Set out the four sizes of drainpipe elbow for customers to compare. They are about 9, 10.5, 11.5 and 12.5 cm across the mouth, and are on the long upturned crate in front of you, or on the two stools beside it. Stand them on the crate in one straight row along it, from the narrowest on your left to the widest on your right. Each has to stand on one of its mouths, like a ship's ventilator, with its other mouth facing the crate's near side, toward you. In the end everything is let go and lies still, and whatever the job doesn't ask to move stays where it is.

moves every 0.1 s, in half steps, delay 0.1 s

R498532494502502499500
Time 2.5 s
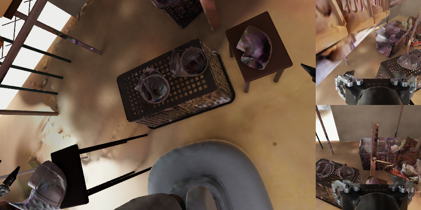C565 R531601284450560563579501562103e566567146 L318601218509560579599500489104e361570083

R494564490503504497500
R476598482504502494480e482492471
R461614483508498493480e484494474
R443626479507494491469
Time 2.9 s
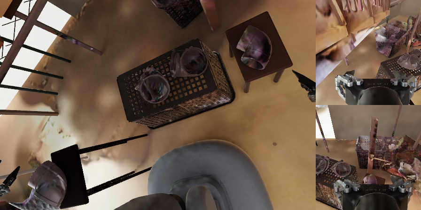C565 R529616283454559567580494560093e563568142 L318601218509560579599500489104e361570083

R433622488510492487480
R419612495511486483470
R412608500510480481479
R400598502515472477476
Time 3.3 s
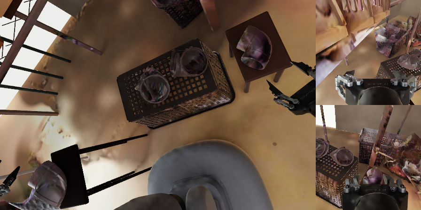C565 R516641281457559568573479565057e563571144 L318601218509560579599500489104e361570083

R399598501514468471486
R395582494515460466492
R393568490518456463500
R397552482518454463500
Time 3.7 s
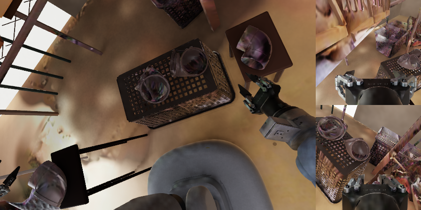C565 R496659281455562564546455576039e569577159 L318601218509560579599500489104e361570083

R397542473516452464500
R395530472518452463500
R392524471520452462500
R385520470521452466500
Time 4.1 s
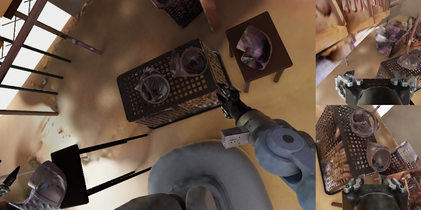C565 R476669276453568557502436577039e573581178 L318601218509560579599500489104e361570083

R380520472519454467500
R380524478518460469500
R375520487520462473500
R381526486518466476500
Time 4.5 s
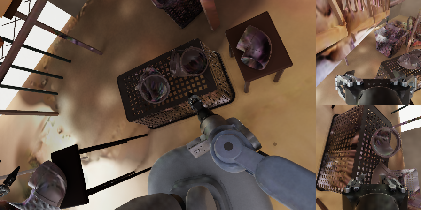C565 R453674271454572552462431561039e567596194 L318601218509560579599500489104e361570083

R384526489517470478500e411598530
R411534498511480483500e420578516
R433536509505488492500
R470526512502494495500
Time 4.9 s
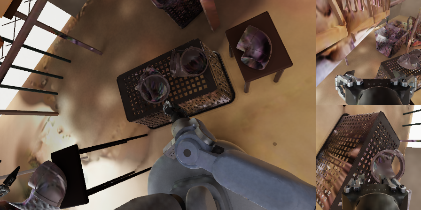C565 R432680270454573551442432544039e552613200 L318601218509560579599500489104e361570083

R493512505
hold
hold
hold
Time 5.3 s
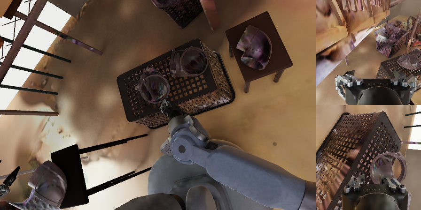C565 R429682271454573551440433543039e548616202 L318601218509560579599500489104e361570083

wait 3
R491514510502500499500
R483528522503498497500
R480536527
R481536529
R485530521
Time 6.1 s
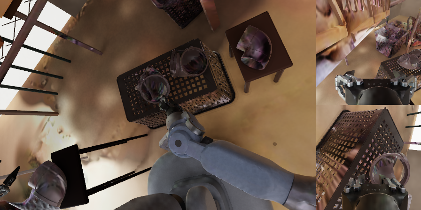C565 R426687275455573551439433542039e544618204 L318601218509560579599500489104e361570083

R489522515
R495512508500500500461
R499504503500500500461
R500500500500500500474
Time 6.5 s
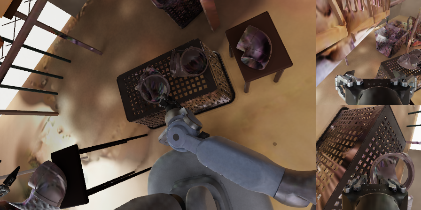C565 R424691278455573551439433542020e541620205 L318601218509560579599500489104e361570083

R499500498500500500488
R499500498500500500488
R500500500498500501488
R500488500
R502478499
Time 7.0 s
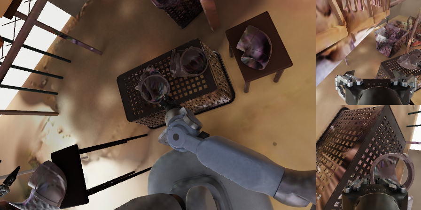C565 R423691277455573551439433542013e541620205 L318601218509560579599500489104e361570083

R501466502
R500460504
R498468507
R499482509
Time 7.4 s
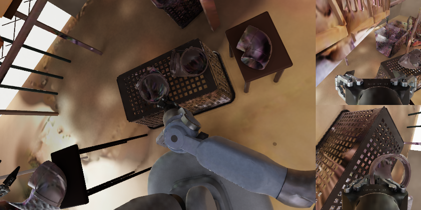C565 R424686276455574550438434542012e542620206 L318601218509560579599500489104e361570083

R499492509e497504493
R498492507e497504493
R500494504
R500494504
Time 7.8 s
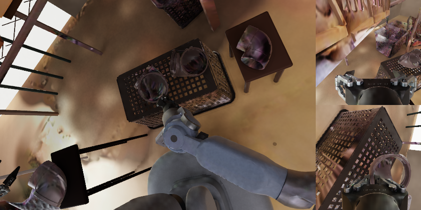C565 R424685277455574550438434542012e542620205 L318601218509560579599500489104e361570083

R500494504
R499496503
hold
hold
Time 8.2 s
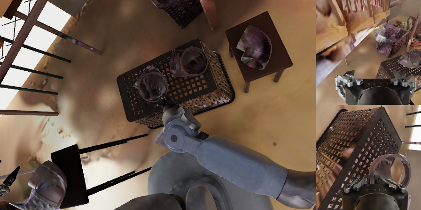C565 R424685277455573551439433542012e542620205 L318601218509560579599500489104e361570083

hold
R499494492492506507490
R500492483485510517490
R498486477476514527490
R502484471469518531490
R498480477466520535490
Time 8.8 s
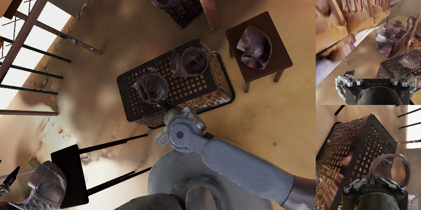C565 R423682273448573544453432557012e543619200 L318601218509560579599500489104e361570083

R493480477465520537490
R488480485465522537490
R483484485465520537490
R479488491464520535490
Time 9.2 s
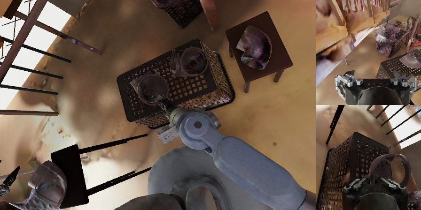C565 R420677269434567535482441579012e544619190 L318601218509560579599500489104e361570083

R481494495462522534490
R477490496462522534490
R478490498460522535490
R477486496459520533490
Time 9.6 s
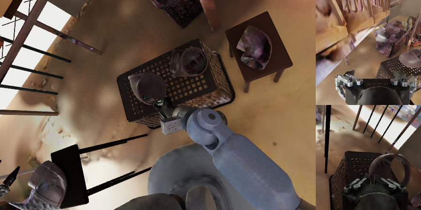C565 R415674268422556529509464593012e538622182 L318601218509560579599500489104e361570083

R481486496458520531490
R483480496458522531490
R488478496458522531490
R491476493458520529490
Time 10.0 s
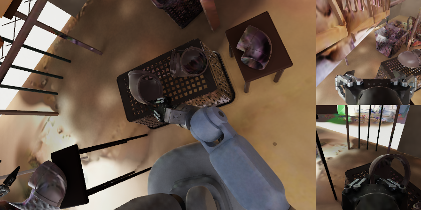C565 R410669267414544526529498596012e529625175 L318601218509560579599500489104e361570083

R495476493455520528490
R497472493455520528490e488498475
R499474492455520528490e500494478
R503480490456520526490
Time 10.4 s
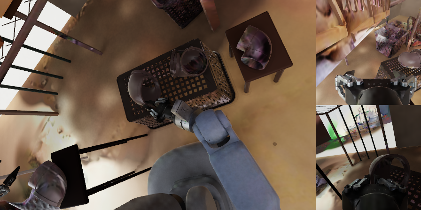C565 R410663267410534527540537584012e523626168 L318601218509560579599500489104e361570083

R502480493454520526490
R501484497454520526490e487496477
R503488503456520524490e493496483
R500500496455516522490
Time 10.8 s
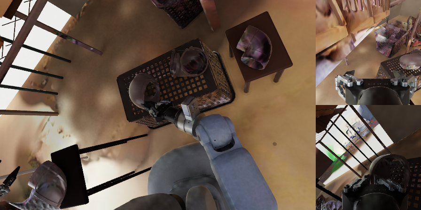C565 R410659267409527531541569559012e519625162 L318601218509560579599500489104e361570083

R500500500451518523490
R500508506451520523490e474500482
R501510508453520523490e516496502
R497518499455516517490
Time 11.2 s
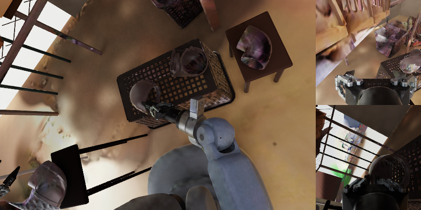C565 R411660268410524536534591524012e513625158 L318601218509560579599500489104e361570083

R495518498457514517490
R493524498471510513490e520500514
R495534498484504508490e526502522
R497536497491500504490
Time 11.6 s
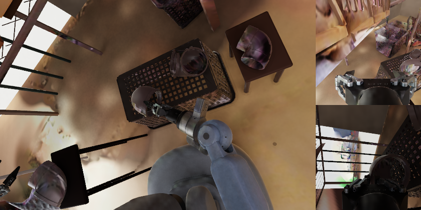C565 R411664269411524538525597497012e517625160 L318601218509560579599500489104e361570083

R495530498
R496520500e539500530
R497516499e551496536
R498512494
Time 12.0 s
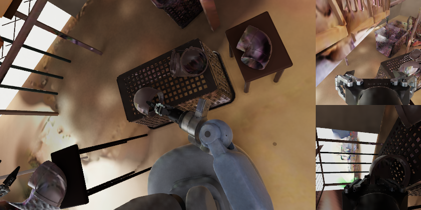C565 R411669269411524538524597495012e521625164 L318601218509560579599500489104e361570083

R498510494
R499510496
R499510496
R500510494
R500510496
R500510496
R500508496
R501508497
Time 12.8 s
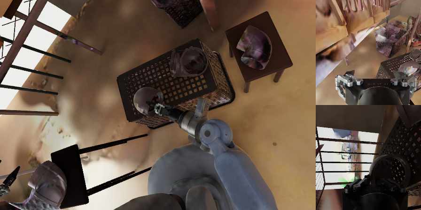C565 R411670269410523538523597495012e524625166 L318601218509560579599500489104e361570083

R501508497
R501508497
R501508497
R501508497
R501508497
R501508497
R501508497
R501508497
R501508497499500498527
R501508497499500498527
R502500499500500500521
R499492503503500501506
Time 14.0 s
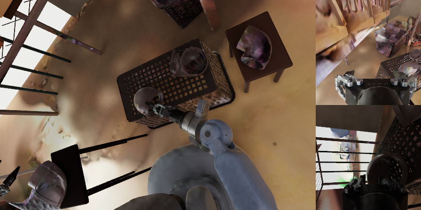C565 R411672268411525537525597494034e524625166 L318601218509560579599500489104e361570083

R499492503
R499494503
R498496501
R524490491
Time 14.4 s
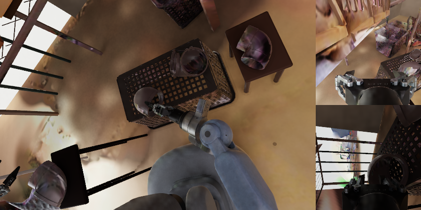C565 R411671269411525537524597495037e525625166 L318601218509560579599500489104e361570083

R546484480
R580484495503500492500e586460505
R595480512505496485500e606452525
R608498535509494473500
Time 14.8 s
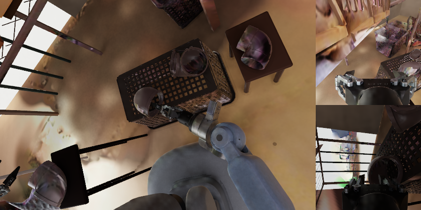C565 R423668267411527537528596496037e535619166 L318601218509560579599500489104e361570083

R615512552511494468500
R618522566507496467500e583454564
R614526573504498466500e582450578
R604526586503500464500
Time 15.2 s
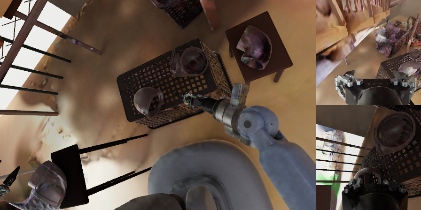C565 R446672278418545535549587502037e552611176 L318601218509560579599500489104e361570083

R597522595500502466500
R595522596499504470500e536468582
R596526591499506470500e539460584
R565542563499504477500
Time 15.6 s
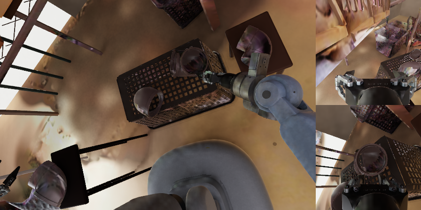C565 R466677296432563536568573500037e560605191 L318601218509560579599500489104e361570083

R528540545499502487500
R510528520498502494500e502496532
R504508511e508488520
R503504501
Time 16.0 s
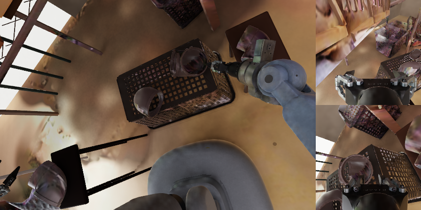C565 R472683303438569537574567499037e562603199 L318601218509560579599500489104e361570083

hold
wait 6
R487514510
R475528518500498500500
R469534519e486508542
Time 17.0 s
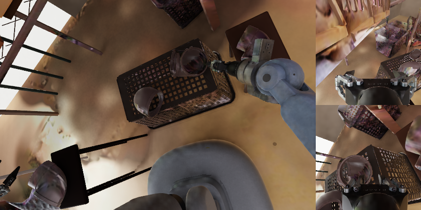C565 R471685305438569537574567499037e561603201 L318601218509560579599500489104e361570083

R471534518e492500546
R479528512
R484522508
R491512505500500500463
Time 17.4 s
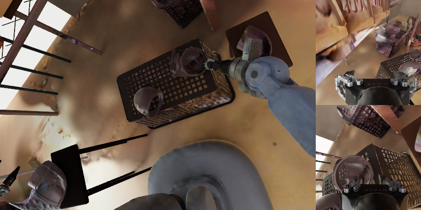C565 R466691308438569537574567500037e558605208 L318601218509560579599500489104e361570083

R496504501500500500463e505490513
R500500500500500500475e509488512
R502500499500500500489
R500500500500500500489
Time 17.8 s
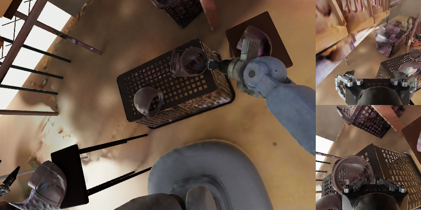C565 R465692309438569537574567500012e558605210 L318601218509560579599500489104e361570083

R500500500500500500489
R500488500
R500478500
R500466500
R498460501e526464518
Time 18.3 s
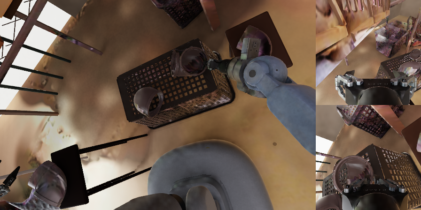C565 R465690308438570536575567499012e559604210 L318601218509560579599500489104e361570083

R496472501e520470518
R494486502
R493496498
R494494500
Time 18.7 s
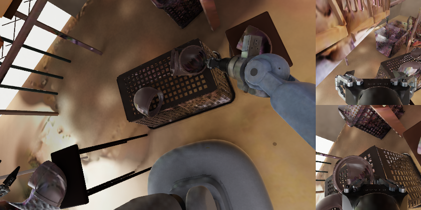C565 R466686308438570537575567499012e562600212 L318601218509560579599500489104e361570083

R494494500
R494494502
R496496501
hold
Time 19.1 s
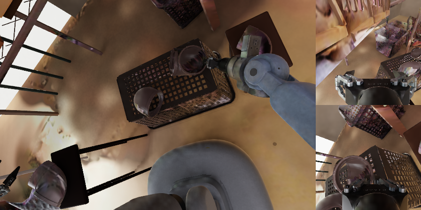C565 R465686308438569537574567500012e562600212 L318601218509560579599500489104e361570083

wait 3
R495488504509496495490
R490478506517492489490
R483466507528486485490
R479458506535482480490
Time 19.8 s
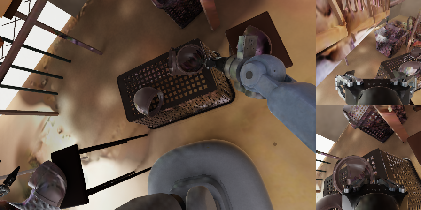C565 R464683310440569541578562509012e563599212 L318601218509560579599500489104e361570083

R477456501541478478490e516478507
R476456499545476478490
R478462493544476481490
R479466491544476481490
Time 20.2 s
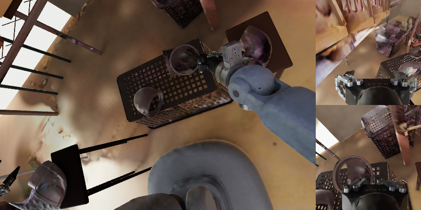C565 R460673312444563553583541539012e565594213 L318601218509560579599500489104e361570083

R484474487546478480490
R486476486545478483490
R488482485545478483490
R489482489547480484490e499508481
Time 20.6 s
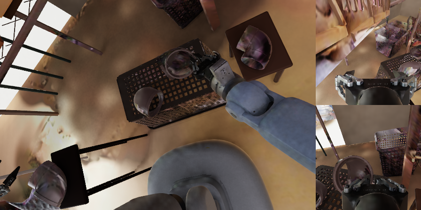C565 R456667310442550564578511562012e567592212 L318601218509560579599500489104e361570083

R488486492547484482490e494520479
R488488496548490479490
R477484501547492477490
R470488499544494474490
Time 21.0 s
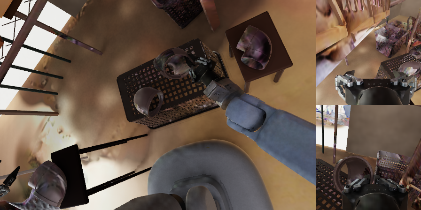C565 R453662309440534573569475568012e565596209 L318601218509560579599500489104e361570083

R461486504544498470490
R455488507543500466490
R448492499539500463490
R449496496536500460490e454550498
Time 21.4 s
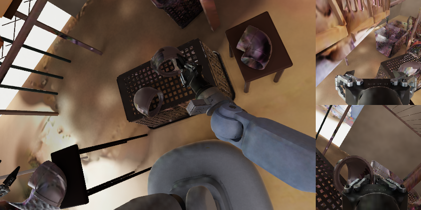C565 R444659309445523580556439556012e559604210 L318601218509560579599500489104e361570083

R445504485535498458490e454546498
R448510482533496459490
R447518474531494458490
R448518471532492455490
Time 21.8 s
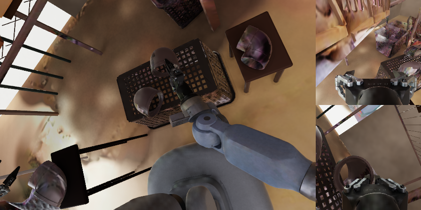C565 R433661305449518584530412537012e550612211 L318601218509560579599500489104e361570083

R453520467525490460490
R461518470523490465490e474520499
R473524480517492476490e476524482
R487540488508498486490
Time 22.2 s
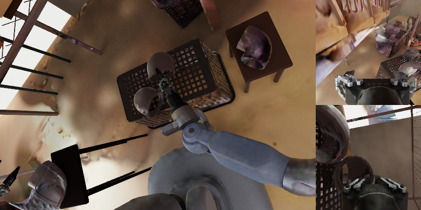C565 R423665299448517584502402521012e544616214 L318601218509560579599500489104e361570083

R499540498503500492490
R500532500
R501520504e487516466
R501514502e487518460
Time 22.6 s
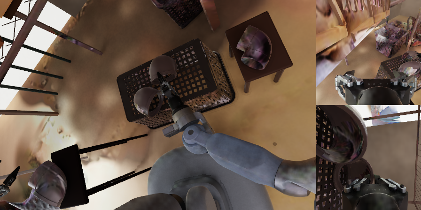C565 R422672298447518583497402519012e541619211 L318601218509560579599500489104e361570083

R507510502
R505504502
R505502502
R505502502
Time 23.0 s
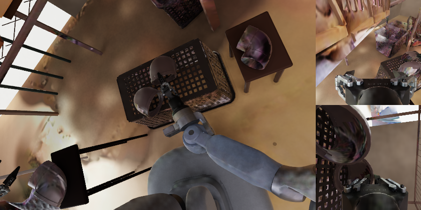C565 R422673298448518583498402519012e540621207 L318601218509560579599500489104e361570083

R505502502
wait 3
R501502502500500500527
R501502502500500500527
R499500498500500500522
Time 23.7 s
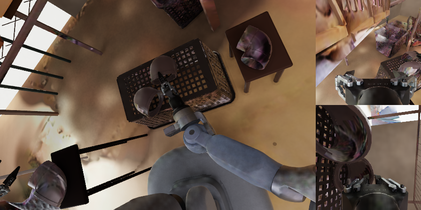C565 R423673298448517584497402519024e540621207 L318601218509560579599500489104e361570083

R497498497501500502506
R497498497
hold
hold
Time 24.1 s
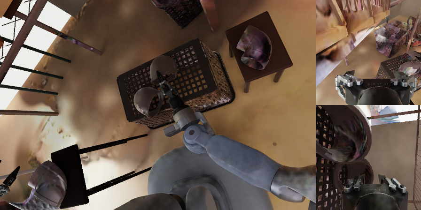C565 R423673298448517584498402518037e540621206 L318601218509560579599500489104e361570083

R514496480
R526492458
R529488431502488499500
R520484415507474502500e559462460
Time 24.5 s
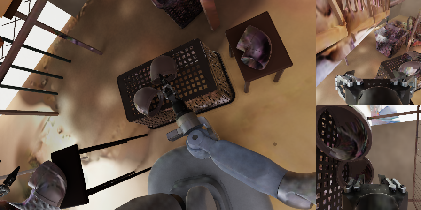C565 R426672292447517583498402518037e544618204 L318601218509560579599500489104e361570083

R507488409509456501500e562452482
R498494413509444501500
R494490423510442498500
R491494426507444495500
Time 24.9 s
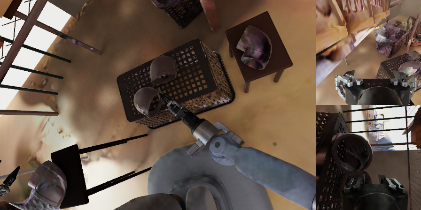C565 R426670273421511561494401510037e556609204 L318601218509560579599500489104e361570083

R479496452503460497500
R471500481501476497500
R477500490499488498500
R491500499
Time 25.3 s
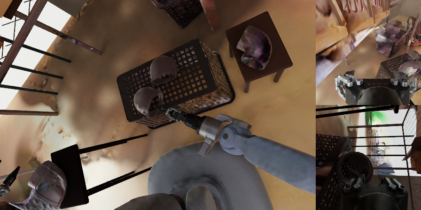C565 R422669264409513539489401507037e559604211 L318601218509560579599500489104e361570083

hold
R497496499
R497496499
R497496499
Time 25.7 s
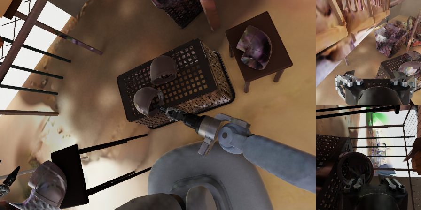C565 R422670264409513538488401507037e558604212 L318601218509560579599500489104e361570083

hold
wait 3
R481502507
R463502516500504500500
R454502520
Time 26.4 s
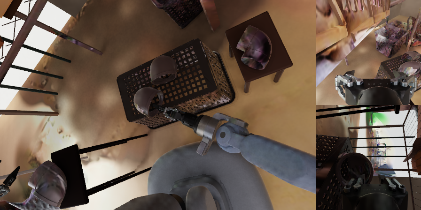C565 R419670265409513539489401507037e557605212 L318601218509560579599500489104e361570083

R458506519
R468506517
R475506512
R487506505502500499463
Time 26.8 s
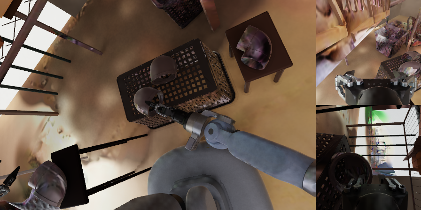C565 R411670269409513540489401507037e552610213 L318601218509560579599500489104e361570083

R496504501502500499463
R502504499500500500475
R500502500500500500488
R500502500500500500488
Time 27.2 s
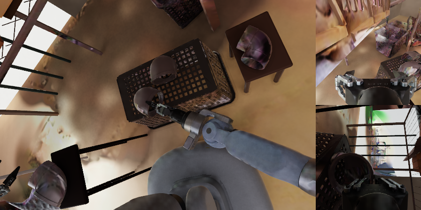C565 R410670269409513540489401506013e551611213 L318601218509560579599500489104e361570083

R500502500500500500488
R500490500
R500478500
R500464500
R499456503
R498468501
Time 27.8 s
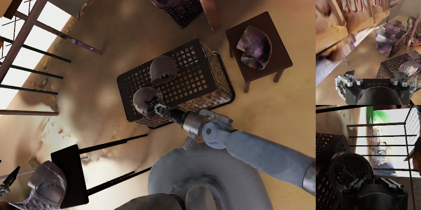C565 R410667269409514540488401507013e552610214 L318601218509560579599500489104e361570083

R498484501
R501494502
R501494502
R501494502
R501494502
R499496503
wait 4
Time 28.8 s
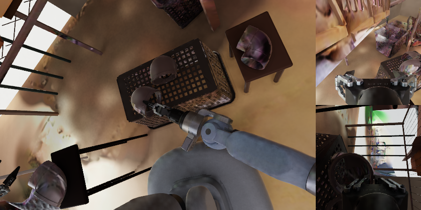C565 R410664269409513540489401506013e553609214 L318601218509560579599500489104e361570083

hold
R496476500500502504490
R491456499499504509490
R484428498498506511490
R484414498497508514490
R491392504496514517490
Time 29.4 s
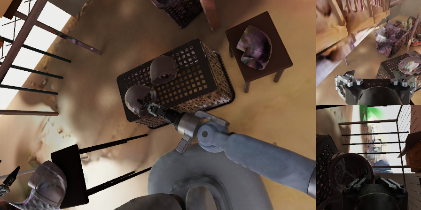C565 R408654269410508544495400508013e554608212 L318601218509560579599500489104e361570083

R501386508495520515490
R531400529498528505490e522488463
R557420547500532494490e527480464
R579454564505532485490
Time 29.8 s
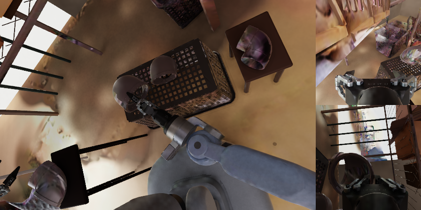C565 R412634275419504559502401510013e557606208 L318601218509560579599500489104e361570083

R583474569509530484490
R587500574510528481490
R585506574512526480490e511490474
R585520576511526483490e499508460
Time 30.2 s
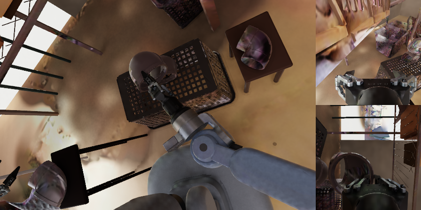C565 R429630291435509576492400504013e562601205 L318601218509560579599500489104e361570083

R589536575508528488490
R585564564504530494490
R577580554502530499490e457552439
R563604535493526505490e442562422
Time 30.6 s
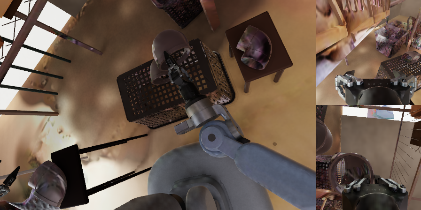C565 R446638305453507588487401501013e559606198 L318601218509560579599500489104e361570083

R559614524488526509490
R544610509487522510490
R532600500487516510490e440540446
R509578495491508505490e442536452
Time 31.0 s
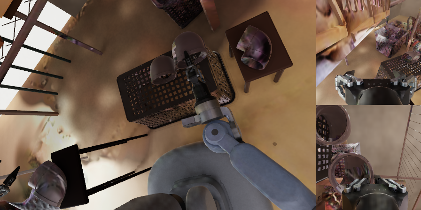C565 R456658309467511594495401510013e548616186 L318601218509560579599500489104e361570083

R495562493496506501490
R487542494
R488532496
R493522498
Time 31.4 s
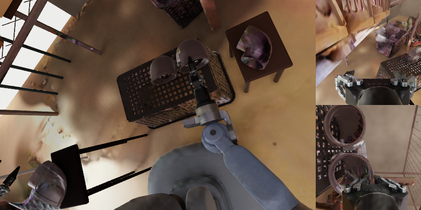C565 R455669308471513595498401513013e539621180 L318601218509560579599500489104e361570083

R495518498e476510482
R495510498e480508482
R504510499
R503506501
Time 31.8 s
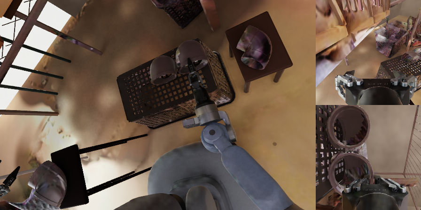C565 R454671308470513595498401512013e535623178 L318601218509560579599500489104e361570083

hold
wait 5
R499500498502498499526
R499500498500498500526
R500502500499500498521
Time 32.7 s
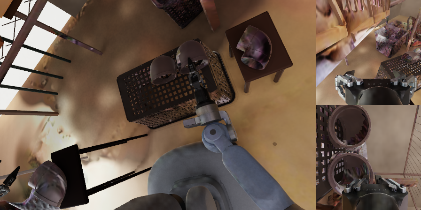C565 R454671308470512595497401512025e536623178 L318601218509560579599500489104e361570083

R499502498499500498506
hold
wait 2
R508498476
R516496453
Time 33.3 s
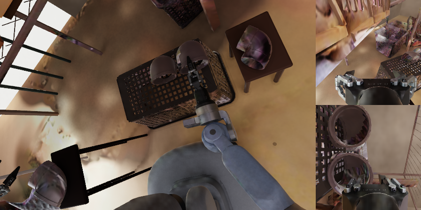C565 R455671307470513595497401512038e536622177 L318601218509560579599500489104e361570083

R538490442508498503500
R557482443516494507500e529466448
R597490462518494512500e534464461
R622494478521494520500
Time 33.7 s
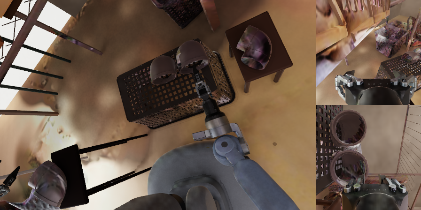C565 R462667297466503594502400504038e542617170 L318601218509560579599500489104e361570083

R637516487517498521500
R632538485511500523500
R622562487506502521500
R617580491504506520500
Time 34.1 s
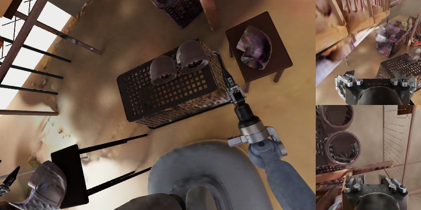C565 R487669293464484592522403492038e545615170 L318601218509560579599500489104e361570083

R603582490502512523500
R592584488501516523500
R563558503499514520500
R544532519499512513500
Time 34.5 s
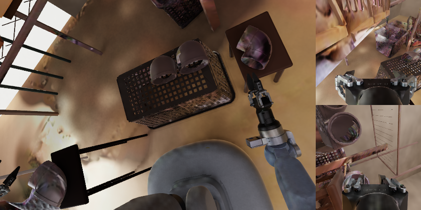C565 R507682291475476594538409486038e537622177 L318601218509560579599500489104e361570083

R521508515500506506500e475514508
R507504506e486508497
R506502500
R504502499
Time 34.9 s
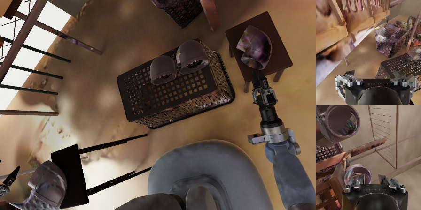C565 R510684293479475594541410485038e533624179 L318601218509560579599500489104e361570083

R504502499
hold
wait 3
R504502520
R507502540
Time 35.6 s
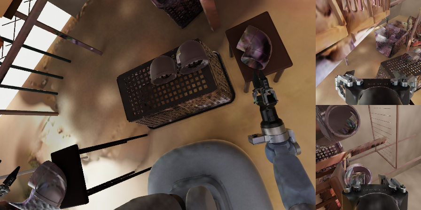C565 R511685293480475595541410485038e533625180 L318601218509560579599500489104e361570083

R508494555500500500500
R512492553
R510492541
R506496532
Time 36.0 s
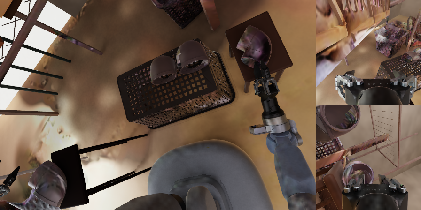C565 R512684303480476595542410486038e532626184 L318601218509560579599500489104e361570083

R505498517500500500462
R503498507500500500462
R501498502500500500475
R501502502499500498492
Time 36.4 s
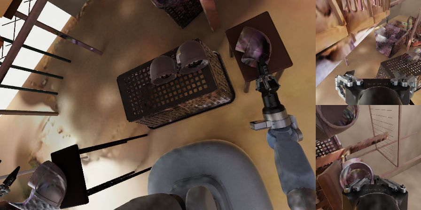C565 R513684306480475595542410486009e532626187 L318601218509560579599500489104e361570083

R500502500499500498492
R500502500499498498492
R500490500
R500478500e507494474
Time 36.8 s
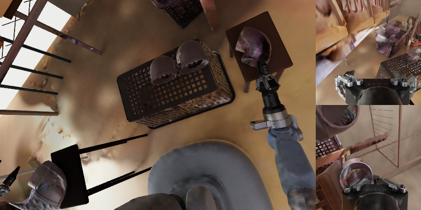C565 R513684306479476595541410486009e533626186 L318601218509560579599500489104e361570083

R502464499e510492464
R501454502
R499466503
R499480503
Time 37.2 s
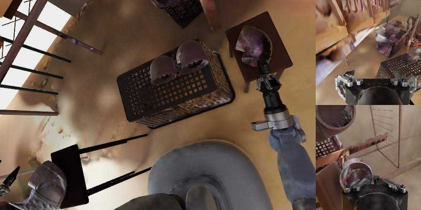C565 R513680305479477595541410488009e535624181 L318601218509560579599500489104e361570083

R501490502
R501490502
R501490502
R501490502
R501494502
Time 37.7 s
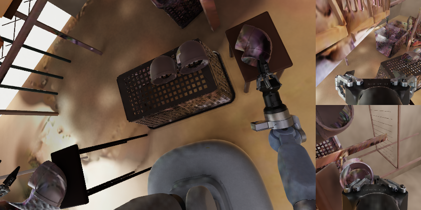C565 R513678305479477595541410487009e535624180 L318601218509560579599500489104e361570083

R501496502
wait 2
R489482500504500494492
R478464500510498487492
R463444497514496480492
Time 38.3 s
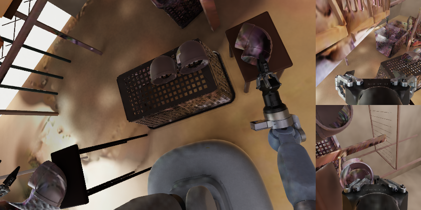C565 R512675306478475594538409484009e536623179 L318601218509560579599500489104e361570083

R454434497515494473492
R434418491517492467492
R424410491518492463492
R409410486513488463492
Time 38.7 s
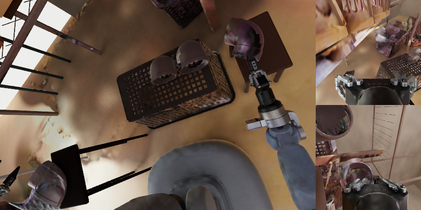C565 R501662305468471590517405475009e542619176 L318601218509560579599500489104e361570083

R402414485509488462492
R394424481505488464492
R386432478500486466492
R378442474492484469492
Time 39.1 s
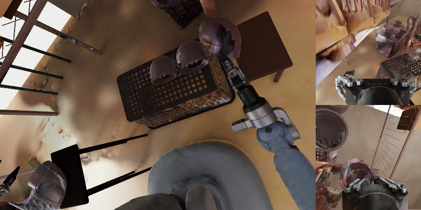C565 R481648303454479586490405471009e550611172 L318601218509560579599500489104e361570083

R376446473491482471492
R373452472488480475492
R374460474484482474492
R370462475482482477492
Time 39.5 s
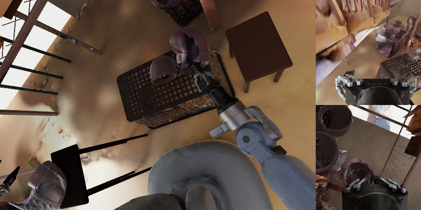C565 R457641299441500581470407479009e558605176 L318601218509560579599500489104e361570083

R368462476483480479492
R371472477483480479492
R372476479481480479492
R370484480484482481492
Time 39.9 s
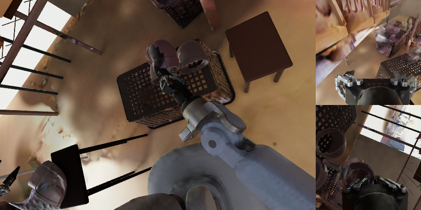C565 R432638294434525571455411488009e555610187 L318601218509560579599500489104e361570083

R371490482488482481492
R374510478494484479492
R379524481499488477492
R383548475502490473492
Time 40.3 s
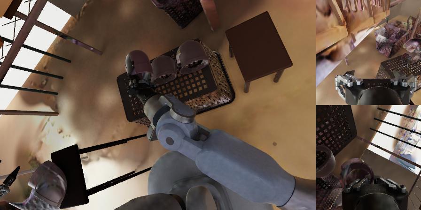C565 R407639290432541561442419489009e537622202 L318601218509560579599500489104e361570083

R388556473506490472492
R395570468508492471492
R400576468512494470492
R404586464513496467492e402510540
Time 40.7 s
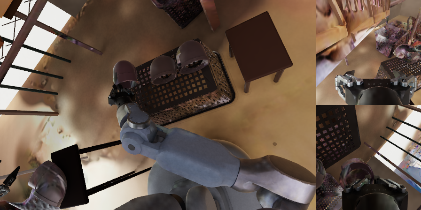C565 R385651285438551560427434482009e515630210 L318601218509560579599500489104e361570083

R409586465513496467492e402502545
R419580467514496469492
R429574472513498472492
R448566477508498482492e432492524
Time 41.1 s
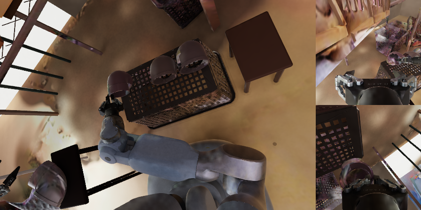C565 R368666279449557564415453475009e496631216 L318601218509560579599500489104e361570083

R462558485503500490492e458488529
R480544497502500493492
R483530494
R492524497
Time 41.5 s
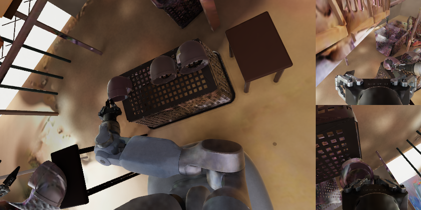C565 R361676276453559565413459473009e487630220 L318601218509560579599500489104e361570083

R496518495e497492525
R497510497e499492526
hold
hold
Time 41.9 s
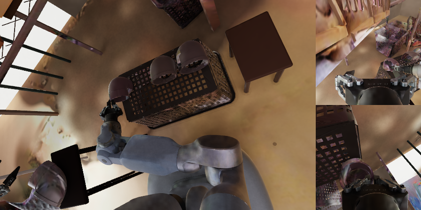C565 R360679276453559565413459473009e486629222 L318601218509560579599500489104e361570083

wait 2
R501502497502500499530 L482512486495498510500
R501502497500500500530 L466526473489496521500
R510494477500500500524 L448534456483494534481e524442478
R520488453500500500507e522500507 L438538445483494543481e532430472
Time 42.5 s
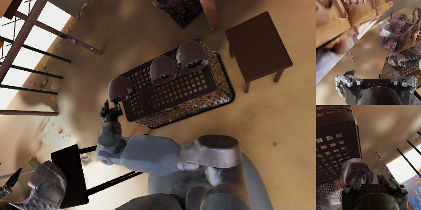C565 R360679275453559566412460473034e487629223 L313604214499565576599511491101e364567082

R553482449498498501505e556498512 L434540429479494551467
R581474466 L432534425479494556477
R607478499501500502519 L443522430482498559469
R614480518501500502517 L451514435484500558479
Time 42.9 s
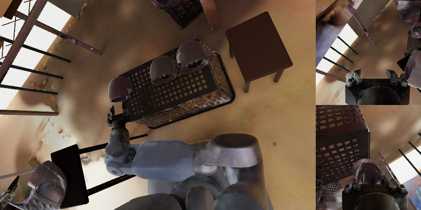C565 R374676269453559566412460473043e500628224 L296611200468568566587549491065e374557077

R625482535501500502527 L462504442488500556477
R622478536499500503519 L469494448490502557486
R624480537499500503527 L477486453490502557492
R622478538501500502518 L484480459492502557500
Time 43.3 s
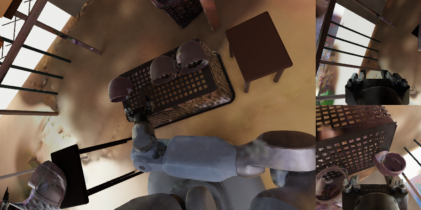C565 R400674276453559565412460473074e526621226 L286609187440552560555582484039e390555074

R624482537500500500526 L495474470492504557500
R622480536501500502518 L499470475492506557500
R622480538503500501511e605422476 L507464484495506558500e530490501
R620484537e594418472 L509462484495506558500e515488501
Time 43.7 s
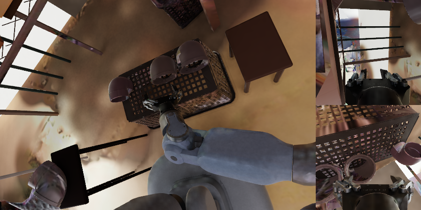C565 R426671285453559566413460473102e549606226 L284601181424523560512597478038e402556074

R602488529 L520464490489508556500
R583488526 L520462492488506556500
R540494510 L529458504486508557500e487494499
R512498504 L533460508483510556500e473486496
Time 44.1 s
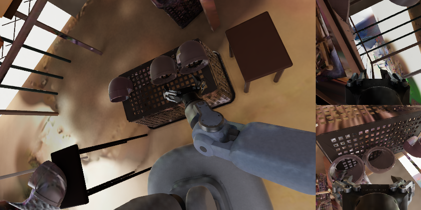C565 R445669291453559566413460473103e563592223 L288590180424493565467590471038e404556074

L543472517477514552500
L545478517475514551500
L552488518469520548500
L556500517464522544500
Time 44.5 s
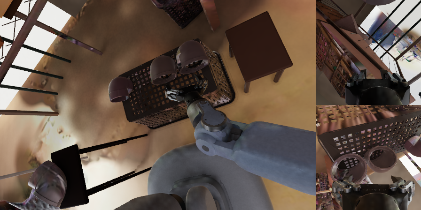C565 R446669291453559566412460473103e564591222 L298583185439477575431563463038e401553074

L556514511460524539500
L559524509456528536500e515466501
L560536500454530531500e522466502
L557538491454528526500
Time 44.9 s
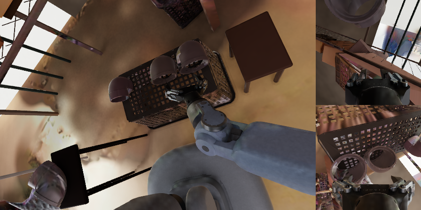C565 R446669291453559566413460473103e564591222 L312587188462488592410528466038e401545074

L558546484451530523500
L561550480449532522500e522452507
L561552474448532520500e531464509
L559544470450530520500
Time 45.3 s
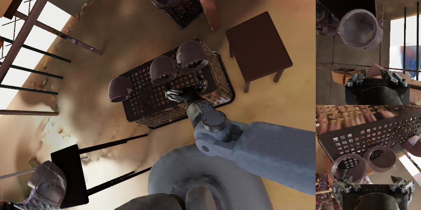C565 R446669291453558566413460473103e564591222 L325598185484518597401502483038e404534075

L562546465448530516500
L566548459445530513500e527450515
L562544454446528510500e536464516
L555534459451524511500
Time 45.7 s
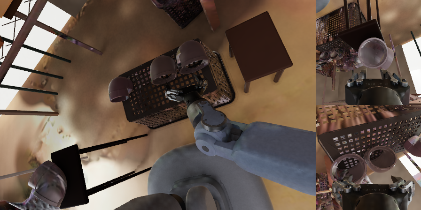C565 R446669291453558566413460473103e564591222 L338609176501554584401490507038e408523078

L541536480462518508500
L530536499476512505500e505516496
L517520506490506502500e509534490
L504498511
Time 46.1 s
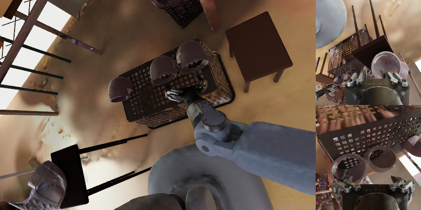C565 R446669291453558566413460473103e564591222 L346617172506573568403489521038e410519079

hold
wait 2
L500516511
L502532521499500498500
L505534530e481566479
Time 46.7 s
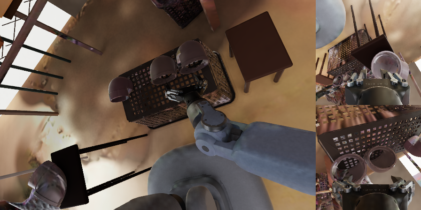C565 R446669291453558566413460473103e564591222 L346619173506573568403488521038e409523078

L505532530e490576480
L502520532
L502516523
L502510512500500500462
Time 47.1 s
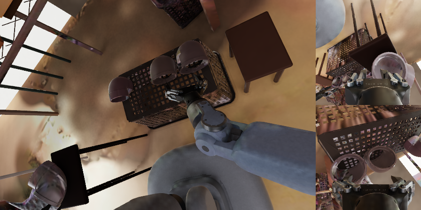C565 R446669291453558566413460473103e564591222 L346625179507573568403489521038e406533075

L502504506500500500462e501516497
L501502502500500500474e504514499
L501500502500500500488
L502500499500500500488
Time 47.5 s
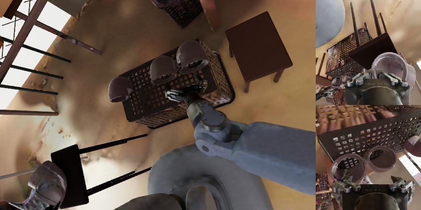C565 R446669291453558566413460473103e564591222 L346625180506573568403489521013e406535075

L502500499500500500488
L502488499
L500478500
L498468501
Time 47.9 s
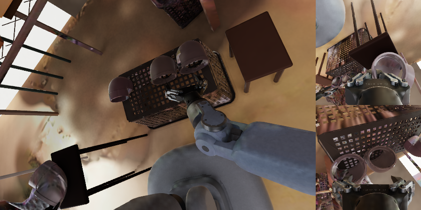C565 R446669291453558566413460473103e564591222 L347624180507573568403489521013e407535075

L500466500e520510501
L498478501e515516501
L495490504
L499496503
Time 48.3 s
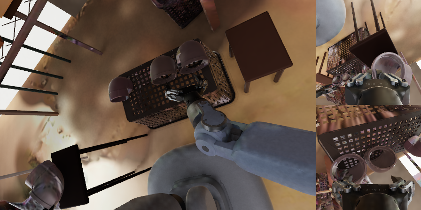C565 R446669291453558566413460473103e564591222 L347619179507573568403489521012e409535075

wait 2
L508486514507504495490
L515476528514506492490
L522466545519510488490
L530458555524512484490
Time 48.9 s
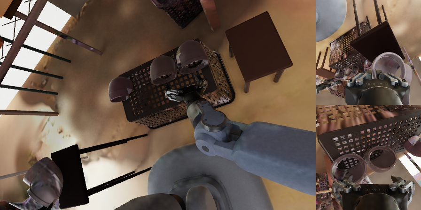C565 R446669291453558566413460473103e564591222 L349616184512568572403492524012e406537075

L539458573525516475490e430542491
L545460588526516466490
L551480598518510459490
L554502599508504450490
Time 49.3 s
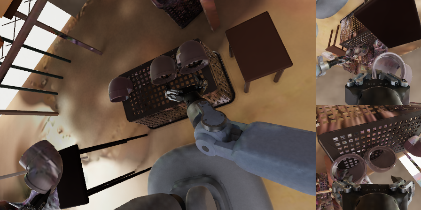C565 R446669291453558566413460473103e564591222 L358607200532550580406507533012e391545074

L554524595500496446490e372534524
L549538588492488447490e387532529
L550546579489484449490
L549542577489480451490
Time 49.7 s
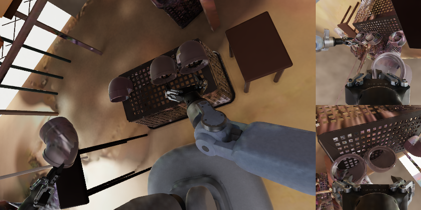C565 R446669291453558566413460473103e564591222 L368612220543536583413543526012e367554078

L551540577489478449490
L554536578489478449490e439562541
L553530580489478451490e443568546
L553526580492476452490
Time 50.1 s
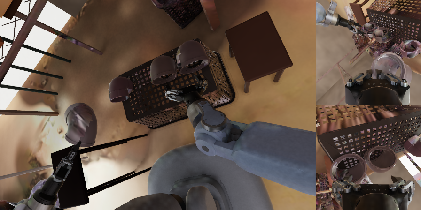C565 R446669291453558566413460473103e564591222 L377621236539529587433574506012e355567086

L554522584496476452490
L556520588496476450490
L551518592497474449490
L552516594500474451490e550628562
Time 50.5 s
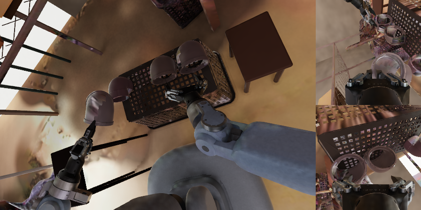C565 R446669291453558566413460473103e564591222 L386626254530521593463593491012e354588096

L547526593502474450490e567624568
L543534595502476450490
L529558592498476451490
L517572588499476453490
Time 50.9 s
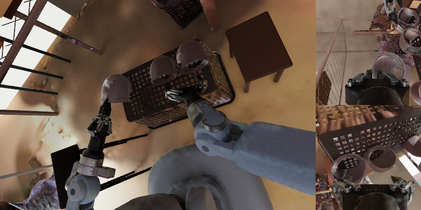C565 R446669291453558566413460473103e564591222 L395633273517512598501599487012e368612109

L500594571497478458490
L488606558495480465490
L479604540494484474490
L481594529496488480490e494520545
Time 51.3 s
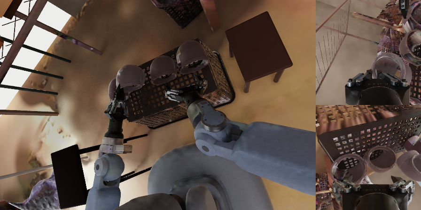C565 R446669291453558566413460473103e564591222 L394651286505511599532594488012e383625122

L483578517498492490490e473512534
L495566508497498497490
L499546503
L501532502
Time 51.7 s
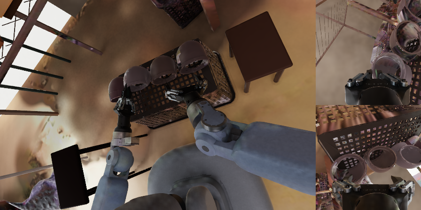C565 R446669291453558566413460473103e564591222 L391666289500513599539591488012e382628129

L503522501e473500513
L503516501e468498512
L503508503
L503506501
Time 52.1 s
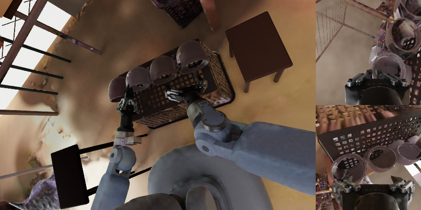C565 R446669291453558566413460473103e564591222 L391670290500512599540591488012e379628131

L502506499
L501506497
L501506497
L501506497
L501506497
L501504497
L501504497
L502504499
L502504499
L502504499
L502504499
L502504499500500500527
L502504499500500500527
L502502499500502500522
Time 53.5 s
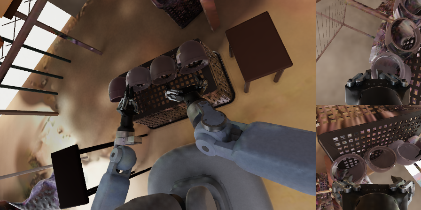C565 R446669291453558566413460473103e564591222 L391671290500513599539591488024e379628131

L499490503502500499507
L497490503
L497494503
hold
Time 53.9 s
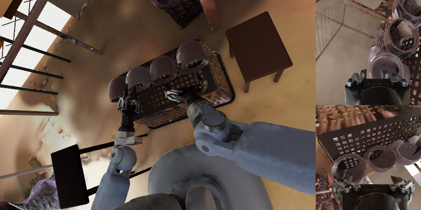C565 R446669291453558566413460473103e564591222 L391671290501513599540591488038e378628130

hold
L499496477
L499492453
L499470438496498501500
L499442438494494502500
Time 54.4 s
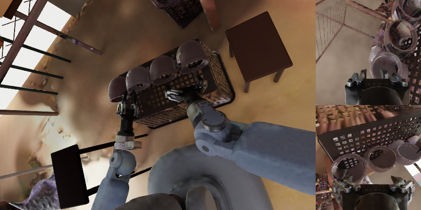C565 R446669291453558566413460473103e564591222 L391669284500513599539591488038e378626126

L495402459490490502523
L488380479485486499523e488474459
L473358487486486497538e478478472
L470366477483490494527
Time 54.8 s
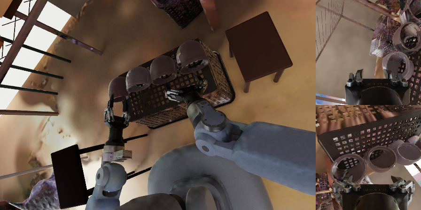C565 R446669291453558566413460473103e564591222 L387652276491525597540590481062e375619115

L470380460482500498536
L478392449482512503524
L477452451486516501515e467454459
L471496460493518498500e484454453
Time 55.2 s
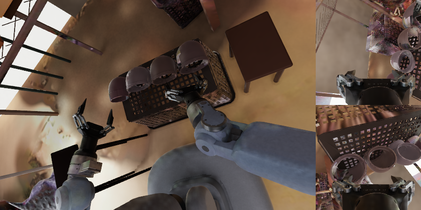C565 R446669291453558566413460473103e564591222 L382632268494539592540585467101e366613110

L474522472493508498500
L483510489
hold
hold
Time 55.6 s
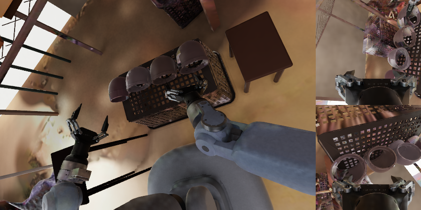C565 R446669291453558566413460473103e564591222 L379633263500541591539584462103e364607105

hold
hold
hold
hold
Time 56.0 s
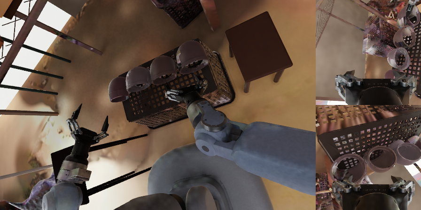C565 R446669291453558566413460473103e564591222 L379633263500541591539584462103e364607105

hold
hold
hold
hold
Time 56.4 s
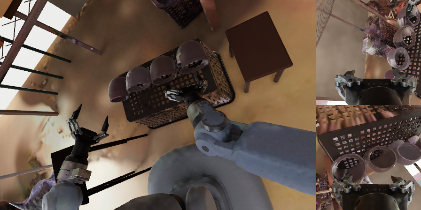C565 R446669291453558566413460473103e564591222 L379633263500541591539584462103e364607105

hold
hold
hold
hold
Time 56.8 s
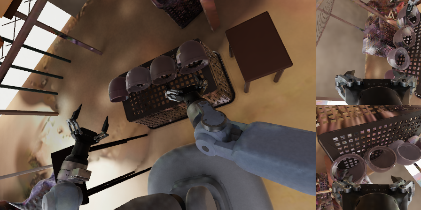C565 R446669291453558566413460473103e564591222 L379633263500541591539584462103e364607105

done
